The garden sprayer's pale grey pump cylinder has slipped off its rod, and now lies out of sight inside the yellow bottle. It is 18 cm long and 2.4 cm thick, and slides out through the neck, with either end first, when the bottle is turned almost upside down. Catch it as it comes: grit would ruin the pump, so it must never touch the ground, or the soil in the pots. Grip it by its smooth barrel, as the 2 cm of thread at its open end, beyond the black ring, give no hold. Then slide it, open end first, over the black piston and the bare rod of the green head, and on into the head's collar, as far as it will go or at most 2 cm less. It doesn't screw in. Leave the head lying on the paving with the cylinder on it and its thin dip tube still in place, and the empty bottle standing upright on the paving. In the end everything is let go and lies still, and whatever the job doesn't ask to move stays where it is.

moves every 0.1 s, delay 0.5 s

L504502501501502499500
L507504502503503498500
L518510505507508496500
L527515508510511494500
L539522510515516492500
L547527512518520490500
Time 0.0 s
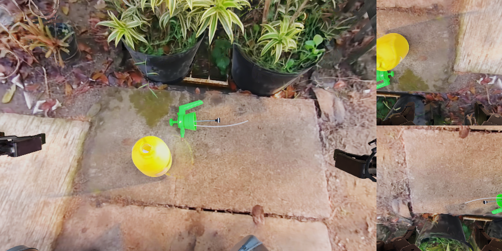C570 R591612273504588548400502504087 L408616283502589546400500504087

L553530512520523489500
L556532511521524488500
L557533510522525488500
L558534508522525487500
L558535506522526487500
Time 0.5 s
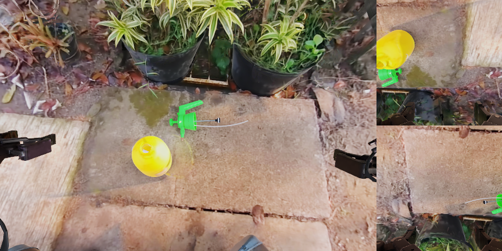C570 R591612273504588548400502504087 L414619285511585552401504513087

L558537504522526487500
L558537502522526488500
L557537500523525488500
L556538498523525488500
L556538496523525487500
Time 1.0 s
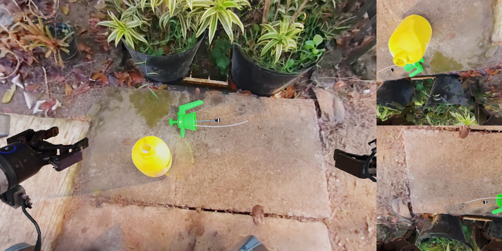C570 R591612273504588548400502504087 L431628289535569564408511539087

L554537494521524488500
L551536493520523488500
L543532492518520490500
L538529493515517491500
L528523493512513494500
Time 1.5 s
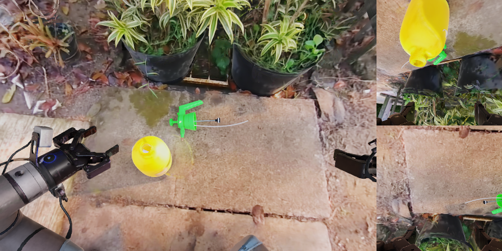C570 R591612273504588548400502504087 L448640291560547565424510564087

L521517495509510495500
L513511496506506497500
L508506498503504498500
L505503499
L503502500
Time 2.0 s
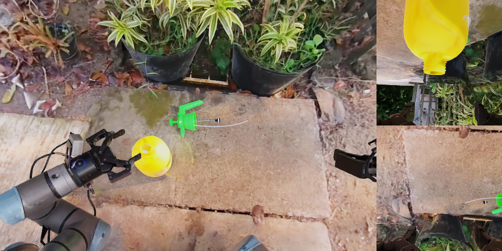C570 R591612273504588548400502504087 L463649289578527556441503581087

hold
hold
hold
hold
hold
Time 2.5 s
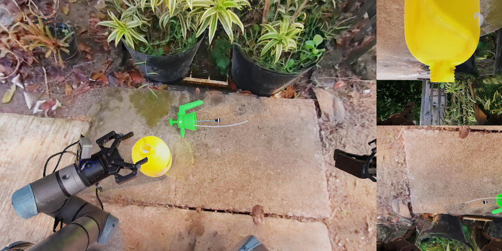C570 R591612273504588548400502504087 L467653288583521552446500584087

L501505500501500499500
L503510501502500498500
L505520502504500495500
L508529502505500493500
L508531503505500492500
L508531502505500492500
L507526501504500494500
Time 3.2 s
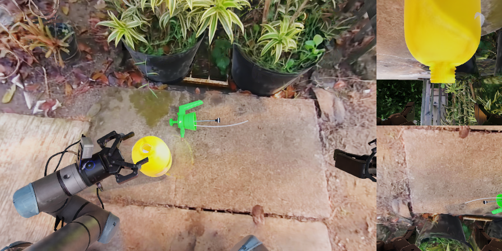C570 R591612273504588548400502504087 L468653288583520552447500585087

L505520501503500495500
L503513500502500497460
L502508500501500498460
L501504500500500499460
L501502500
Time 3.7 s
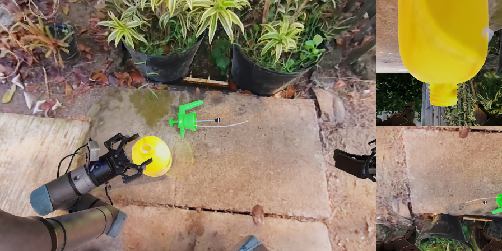C570 R591612273504588548400502504087 L470661289584513553447500585087

L500501500500500500460
L500500500500500500460
L500500500500500500460
L500500500500500500460
L500500500500500500460
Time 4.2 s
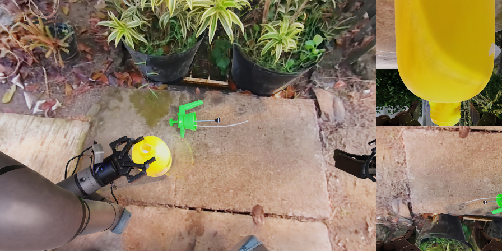C570 R591612273504588548400502504087 L471665289584509553447500585069

hold
hold
hold
hold
hold
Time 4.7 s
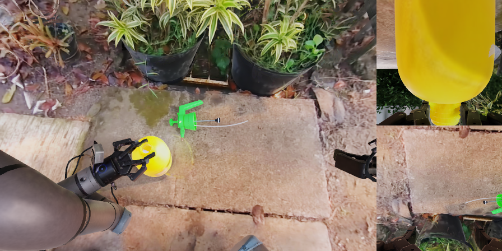C570 R591612273504588548400502504087 L471665289584509553447500585047

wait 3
R497501501499501502460 L500495500
R495503503497503504460 L500489500
R487507506494507509460 L502476502502499502490
R480511510490511514490 L504464504504497505490
R469516515485516522460 L509461510509494511490
R460521519481521528460 L513461515513491517490
R452524522477524532465 L517469520518489522490
R447526524475527535468 L520475523520487526490
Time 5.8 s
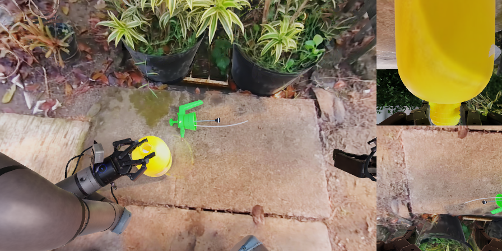C570 R590612273503588547400501505082 L471664290584509553447500585047

R444527526474528537473 L521481525522486528490
R442527527473529538486 L522484526523486530490
R441527527473529538500 L522485526524486530490
R440527528473529538500 L523485526524485530490
R440526528473529538500 L523485527524485530490
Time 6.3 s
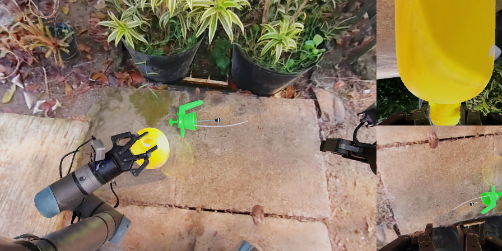C570 R582617277491593536404483521041 L473655293580513558443488581047

R440526528473529538500 L524485527524485530490
R439525529473528538500 L524484526524485531490
R439526529473528538500 L524484526524486531490
R438526530474528538500 L524486525524486532490
R437525530474528538500 L524486524524486532490
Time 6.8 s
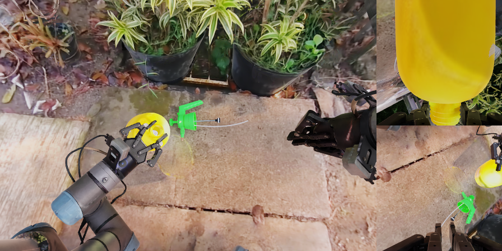C570 R563626285459590516430458558015 L481650301564520574442449563047

R436525531474528538500 L524487523524487532490
R436524531474528537500 L524487522524487533490
R437523531475526536500 L525487520523488534490
R437522530476525534500 L525488518523489535490
R442520527479522530500 L525489513521491537490
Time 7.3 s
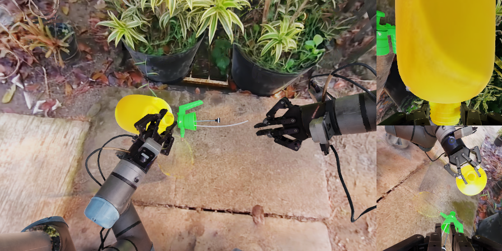C570 R547633293433573510465456583015 L487645309547517586453422541047

R445518524482520527500 L525490509520493538490
R453514520485516522500 L524491504519495540490
R459511516488513519500 L524492499517497542490
R468508511491509514500 L522492497515499541490
R475505507494506510500 L520492495514499540490
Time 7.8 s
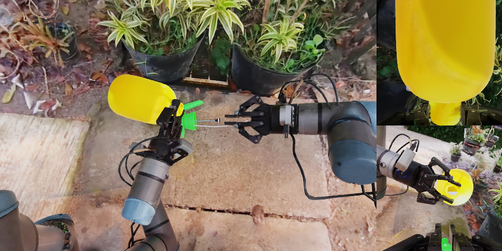C570 R526641304412544518509477597015 L495641316529506595484402511047

R484503504496503507500 L516492495512500535490
R490502502498502504500 L513492496510500531490
R495501501 L510494497508500524490
R497501500 L507495498506500518490
L505497499504500511490
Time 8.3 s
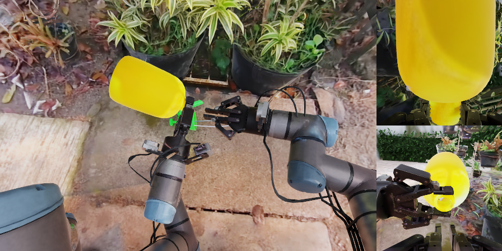C570 R513645310408528528527495596015 L501639318524499597521402494047

L503498499502500506490
L502499499501500503490
hold
hold
hold
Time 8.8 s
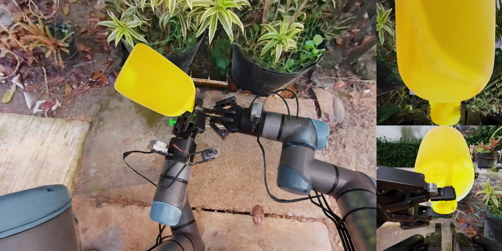C570 R509646311408524530531500595015 L506636316525496597553417483047

hold
hold
L501498500501500502490
L501498500501500504490
L503496500503500510490
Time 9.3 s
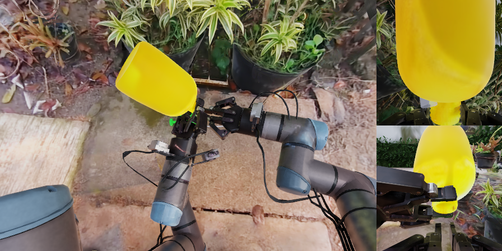C570 R509646311408524530531500595015 L506636316525496597556419482047

L504495500505500515490
L505492500507500521490
L506491500508500525490
L507490499509500528490
L509490498510500530490
L509491497510500530490
L510492497510500530490
L509493497509500527490
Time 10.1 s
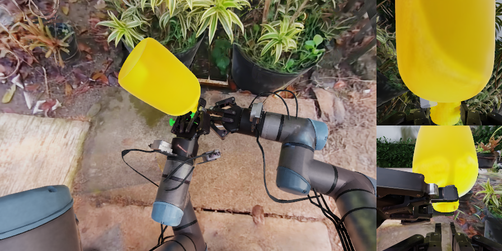C570 R509646311408524530531500595015 L507635316525496597566427480047

L508494497508500525490
L507495498507500521490
L506496498506500517490
L504497499504500513490
L503498499503500509490
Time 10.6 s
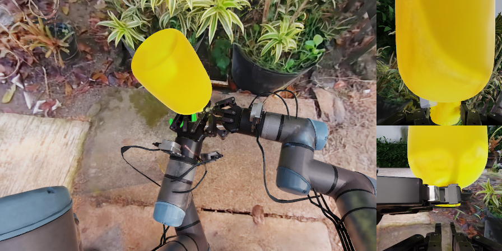C570 R509646311408524530531500595015 L510633316527494596584453474047

L502499499502501506490
L501499499501501503490
hold
hold
hold
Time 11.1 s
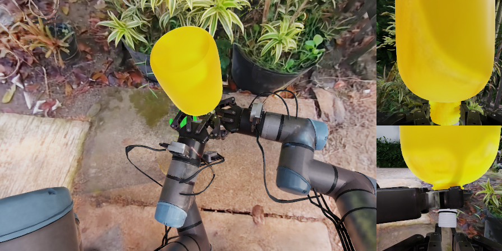C570 R509646311408524530531500595015 L512632315528493596592474471047

hold
hold
R501500500499500499500 L499498501500499498490
R501501500499500498500 L498498501499499496490
R503502499497500494500 L497495501497499490490
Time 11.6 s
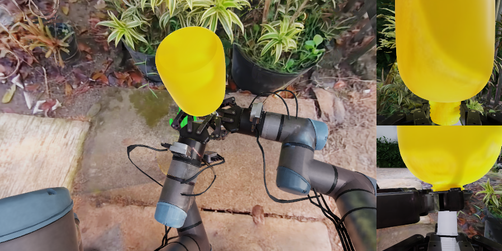C570 R509646311408524530531500595015 L512631315529493595593478470047

R505503499497500491500 L497492501495500484490
R507504498495500487500 L496489502493500477490
R508504497495500484500 L495487502491500472490
R509504496494500483500 L493486503490500469490
R510505496494500482500 L492486503489500467490
R510505496494500481500 L492485503489500466490
R511505496494500481500 L491486503489500466490
R511504496493500480500 L491486503489500466490
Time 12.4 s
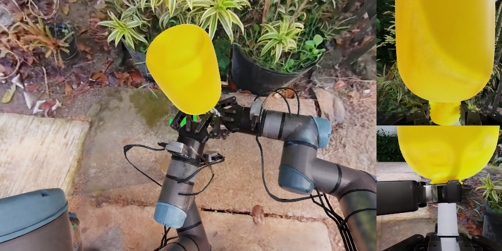C570 R510647311410531529531500595015 L511630315528493596590466471047

R511504496493500480500 L490486503489499466490
R512503496493500480500 L490488503489499465490
R512503495493500479500 L489490504489499465490
R513503495492500477500 L489497504489500465490
R514504494491500474500 L488503504489500465490
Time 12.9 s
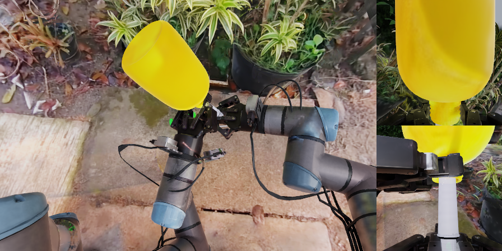C570 R513648310417549527531500595015 L509625316526495596572435477047

R516503494491500471500 L488511504489500466490
R517503494490499469500 L489517504489500466490
R518502494490499467500 L490522503489500466490
R519501494489500466500 L491525503489500466490
R519500494489500466500 L494529502489500466490
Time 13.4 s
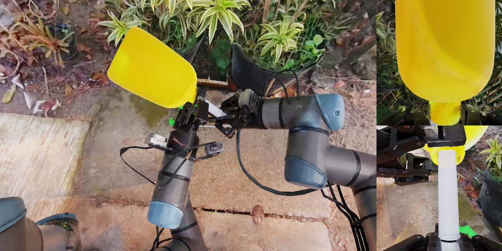C570 R517649309430568522531500595015 L506622317524497597544411486047

R519499494489500466500 L495530502489500466490
R518499494489500467500 L497530501489500468490
R517498494490500468500 L499529501490500469490
R514498495491500472500 L500526500491500473490
R512498496492500476500 L501523500492500477490
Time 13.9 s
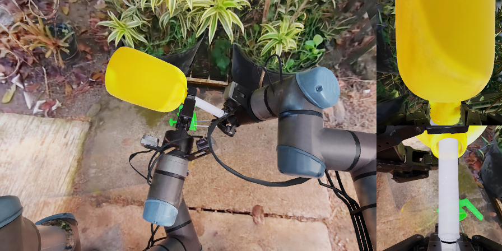C570 R522650307456589514530500595015 L503627318524499597510401497047

R509498497494500482500 L501518500494500483490
R506499498495500486500 L502514500496499487490
R504499498497500491500 L501509500497499492490
R502500499498500495500 L501506500499499495490
L501504500
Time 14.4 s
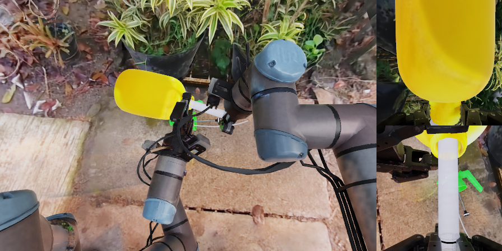C570 R527649305488599504531500595015 L502635318524502597477403508047

L501503500
L502502500
L502501500
L502501500
hold
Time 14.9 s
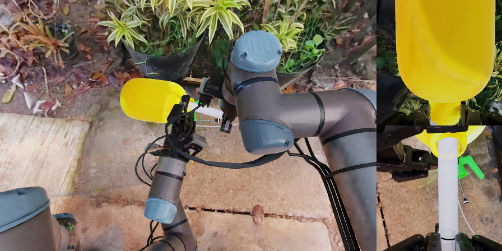C570 R529649305502600499531500595015 L502639318524503597465407511047

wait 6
R503496499
R505491498
R507478498500500500531
R508466498500500500531
R503456500500493500531
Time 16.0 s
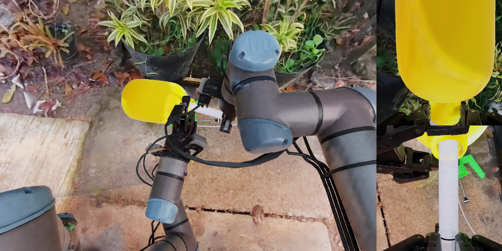C570 R529649304502600499531501595015 L502639318524503597464407511047

R498451501500486500531
R491460503500464500521
R486471505500445500507
R482483506500428500500
R480491507500417500500
R479496507500411500500
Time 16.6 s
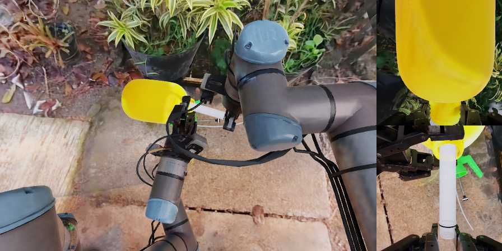C570 R531642304502600498529501596031 L502639318524503597464407511047

R479498507500408500500
R479499508500407500500
R478499508500406501500
R478500508500404501500
R477500508500403501500
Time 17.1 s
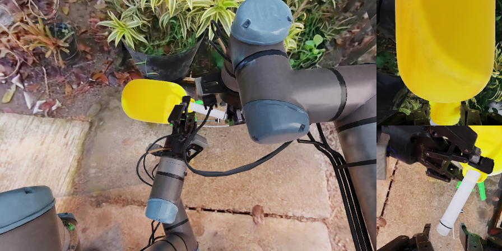C570 R527634305503600500473501596046 L502639318524503597464407511047

R477500508500401501500
R476500508501400501500
R476500508501399501500
R476500508501397501500
R477506508501401501500
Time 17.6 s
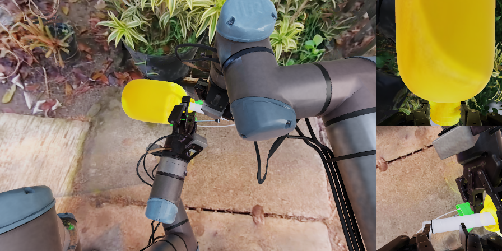C570 R521633308501600502407501536046 L502639318524503597464407511047

R477513507501406501500
R482522506501426501500
R486529505501447501500
R491529503500467501500
R495526501500482500500
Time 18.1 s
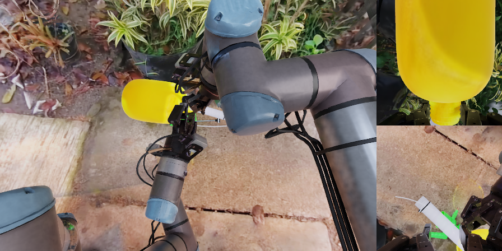C570 R515634310498600502414500448046 L502639318524503597464407511047

R497518500500491500460
R498511500500496500460
R499506500500498500460
R500504500
R500502500500500500464
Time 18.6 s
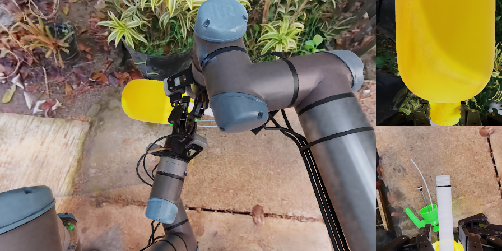C570 R510639311496600501466500406046 L502639318524503597464407511047

R500502500500500500476
R500502500500500500476
R500501499500500500476
hold
hold
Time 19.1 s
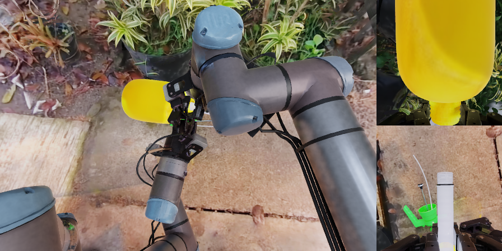C570 R509642311496600501472500404024 L502639318524503597464407511047

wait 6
R505502498 L498500500500500502490
R509502497 L497500501501500504490
R523502493 L492500502503500511490
R536503489 L487501504505500516490
R554504485499503500490 L469501509505500518490
R568504482500505500490 L454502514505500517490
R566509490500524500490 L450505507498504506490
R559513500500542500490 L451507499492507495490
R549517509500559500490 L461510487486511485490
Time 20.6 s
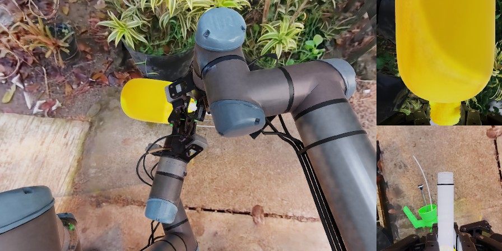C570 R511643311496600501472500404024 L502639318524503597467406510047

R541520517500570500490 L469513479481513478490
R537522521500576500490 L476514473478514474490
R534524523501579499490 L479515470476515472490
R533527524502580499490 L481515469475515471490
R533529525503580498490 L482515468475515470490
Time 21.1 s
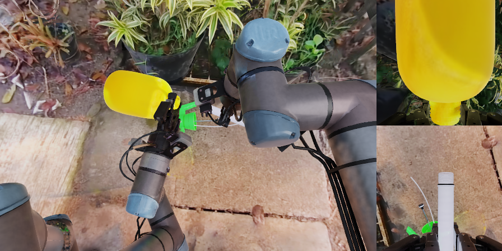C570 R527644307496600501462500408023 L491639321525503597478403508047

R533532525505579497490 L483515468475515470490
R533534525506578496490 L483515467475516470490
R533537525507576495490 L483515467475516470490
R533539525508574494490 L483514467475516470490
R534542525510572492490 L483514467475516470490
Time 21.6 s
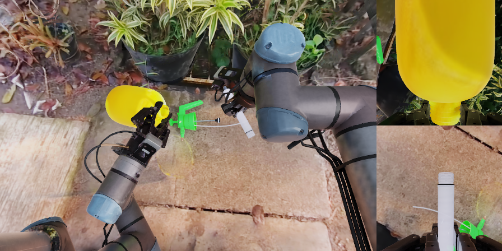C570 R539651314499600504406501467023 L483643313543514589456417535047

R534544524510570490490 L483514467475515470490
R533546524511568489490 L484515468476515471490
R531548523511566488490 L484516468477515472490
R526551520510558489490 L485520471479513475490
R522554518509551490490 L486524474481512477490
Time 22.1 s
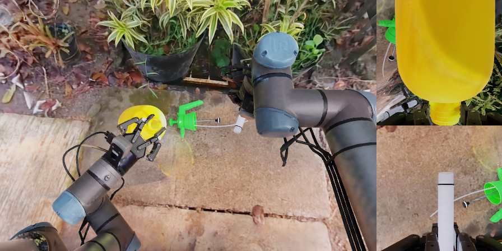C570 R549662321509599507411504545023 L478647303562519576442446561047

R514555514507539492490 L489530479484510482490
R508555510505529494490 L491535484488508486490
R503550506503518497490 L494536490492505491490
R499545503502510498490 L496535494495503495490
R498535501501505499490 L498529496497501497490
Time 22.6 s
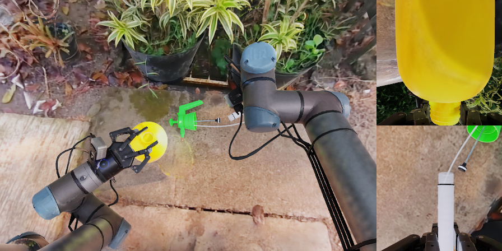C570 R559675329525597506462504592023 L473651294578514561442481579047

R498527500 L499523498
R498517500 L499516499499500500540
R499511499 L499510500499500500540
R499506499 L500507500499500500540
R500503499 L500504500499500500540
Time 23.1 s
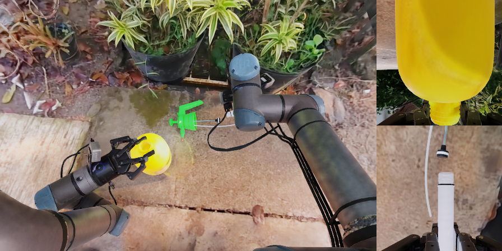C570 R561689332531595503489501599023 L471659290584509553446498584047

R500502499 L500503500499500500537
L500503500499500500522
L500503500499500500508
L500503500
L500503500
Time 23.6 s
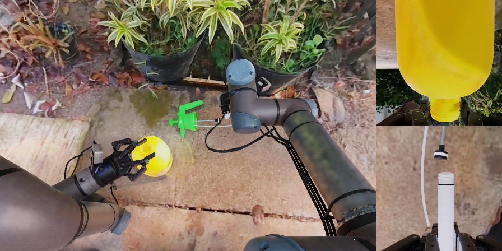C570 R561696332532595503491500600023 L471664289584508553447499585058

L500503500
L500502500
L500502500
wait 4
L499495500499500502500
L498489499498500503500
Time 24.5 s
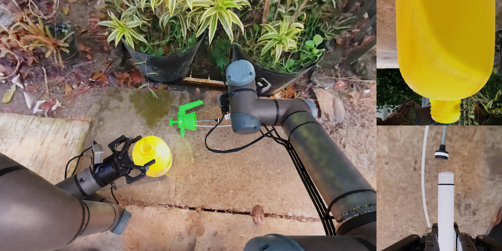C570 R561696331532595503491500600023 L471664289584508553447500585087

L494470498496500507500
L490453496494500511500
L473443495491500515500
L473452495492500513500
L459451494491500515500
L464463494493500511500
L455461494492500513500
L447459494492500514500
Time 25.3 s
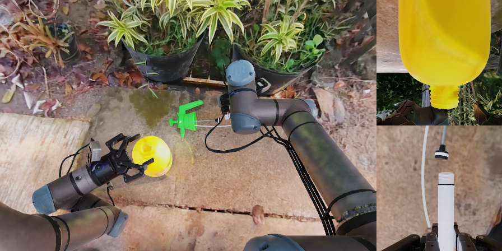C570 R561696331532595503491500600023 L470659289584515553447500585087

L445461494492500514500
L446462494492500513500
L456469494494500510500
L466475495495500508500
L478483496497500505500
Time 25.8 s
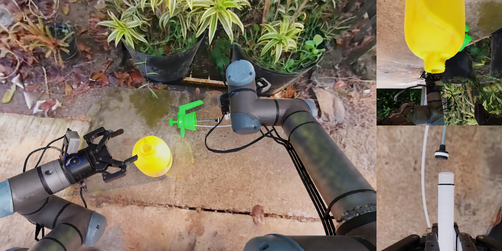C570 R561696331532595503491500600023 L460646288580531551447500585087

L487489497498500503500
L493494498
L497496499
L498497500
L499497500
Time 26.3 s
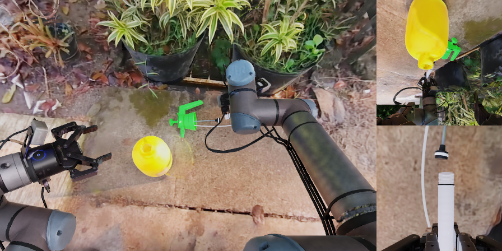C570 R561696331532595503491500600023 L445636287576545548447500585087

L499498500
L500498500
hold
hold
hold
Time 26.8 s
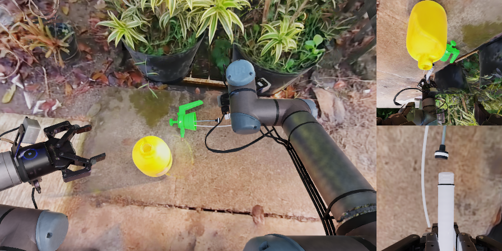C570 R561696331532595503491500600023 L443635287575547547447501585087

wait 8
R499501500
R498501499
R496503496500501501490
R493505494
R490508491500502502490
R487509490
R484509492
R482509494
R482508496
R482508497
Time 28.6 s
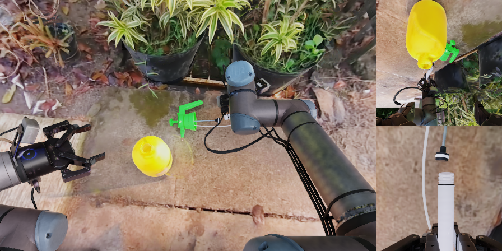C570 R560697331532595502492500600024 L443634287575547547447500585087

R483508498
R485506499
R488505499
R491504500
R493504499
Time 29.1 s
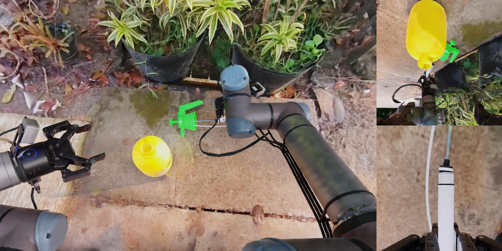C570 R555699329530595502493500600024 L443634287575547547447500585087

R495505498
R495504499
R494504499
R492504499
R490503500
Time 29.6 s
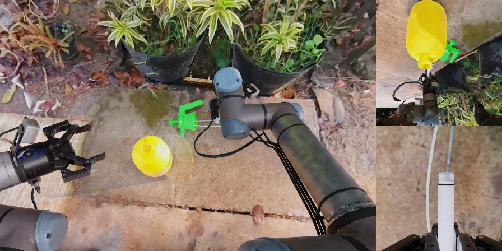C570 R551701328530595502493500600024 L443634287575547547447500585087

R489503500
R489503500
R491503500
R494502500
R496502500
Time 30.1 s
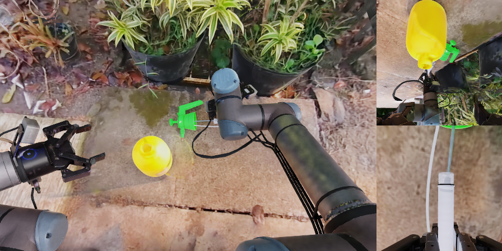C570 R549702328530595502493500600024 L443634287575547547447500585087

R498501500
hold
hold
hold
hold
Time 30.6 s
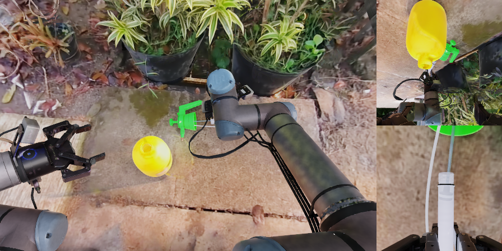C570 R547702328530595502493500600024 L443634287575547547447500585087

R498501499
R496502499499501501490
R488505499499501503490
R482508498499502505490
R473510498500504507490
R467512497500506508490
R462512498500506508490
R460512498500506507490
R458511500500506505490
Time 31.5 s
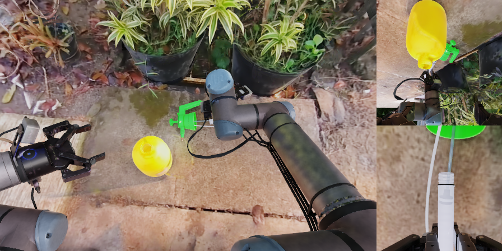C570 R545703328530596501494500600024 L443634287575547547447500585087

R458510500500505504490
R460509501500505503490
R462508502500504503490
R466507502500504502490
R470506502500503502490
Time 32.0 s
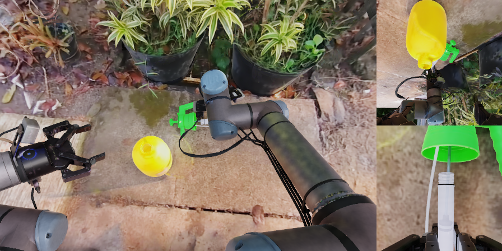C570 R535707327522597500499500600024 L443634287575547547447500585087

R475505501
R479504501
R484503501
R488502501
R492501501
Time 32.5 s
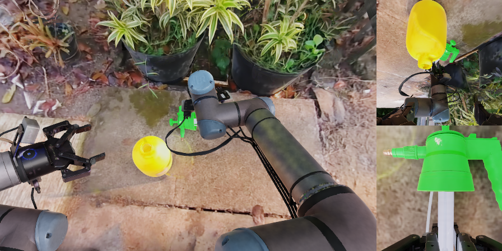C570 R524709328519598499504500600024 L443634287575547547447500585087

R496501500
R498501500
hold
hold
hold
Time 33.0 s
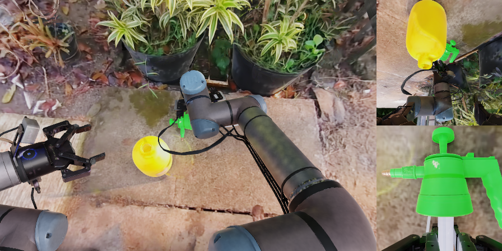C570 R518710328518598499505500600024 L443634287575547547447500585087

R500500501500501500514
R500500502
hold
hold
R499494501
R499489500500500500491
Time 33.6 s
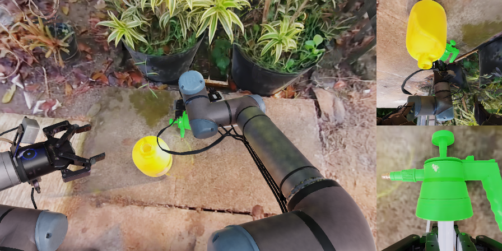C570 R517711328518598499505501600024 L443634287575547547447500585087

R496475500500500500491
R494461500500500500491
R495444494500500500540
R497433488500500500540
R500433483500500500540
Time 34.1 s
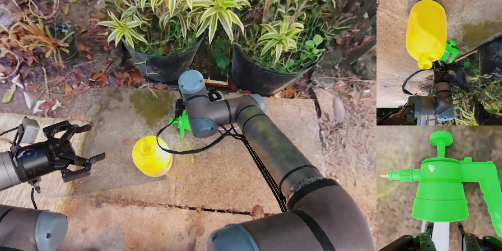C570 R517711328518598498506501600037 L443634287575547547447500585087

R503437481501500500540
R504450483501500500540
R504461486501500500536
R503474490500500500522
R502484494500500500519
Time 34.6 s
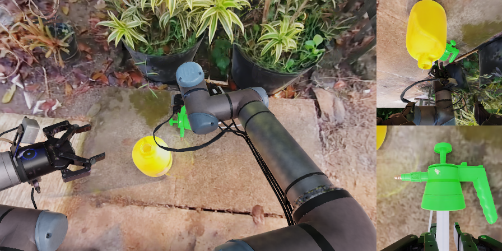C570 R516701328518598498506501600028 L443634287575547547447500585087

R501491496500500500513
R501495499
R501497499
R501498500
R501498500
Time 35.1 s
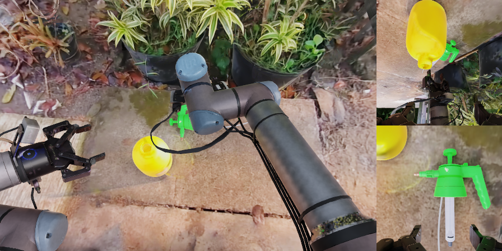C570 R516685323518598498506501600079 L443634287575547547447500585087

hold
hold
hold
hold
hold
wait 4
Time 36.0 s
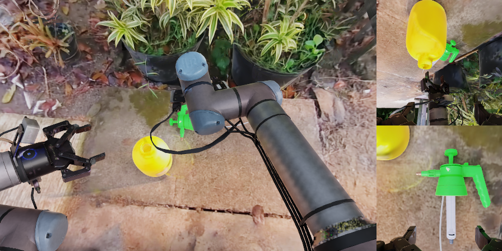C570 R516683322518598498506500600087 L443634287575547547447500585087

hold
hold
hold
hold
hold
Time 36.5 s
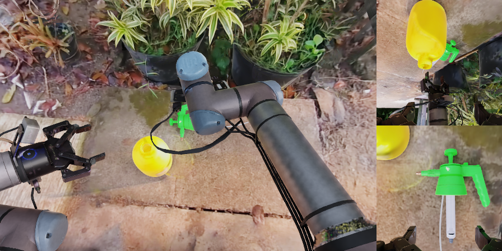C570 R517683322518598499506500600087 L443634287575547547447500585087

hold
hold
hold
hold
hold
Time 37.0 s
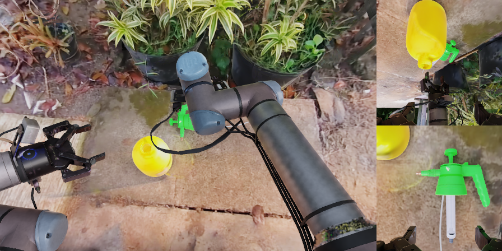C570 R517683322518598499506500600087 L443634287575547547447500585087

done
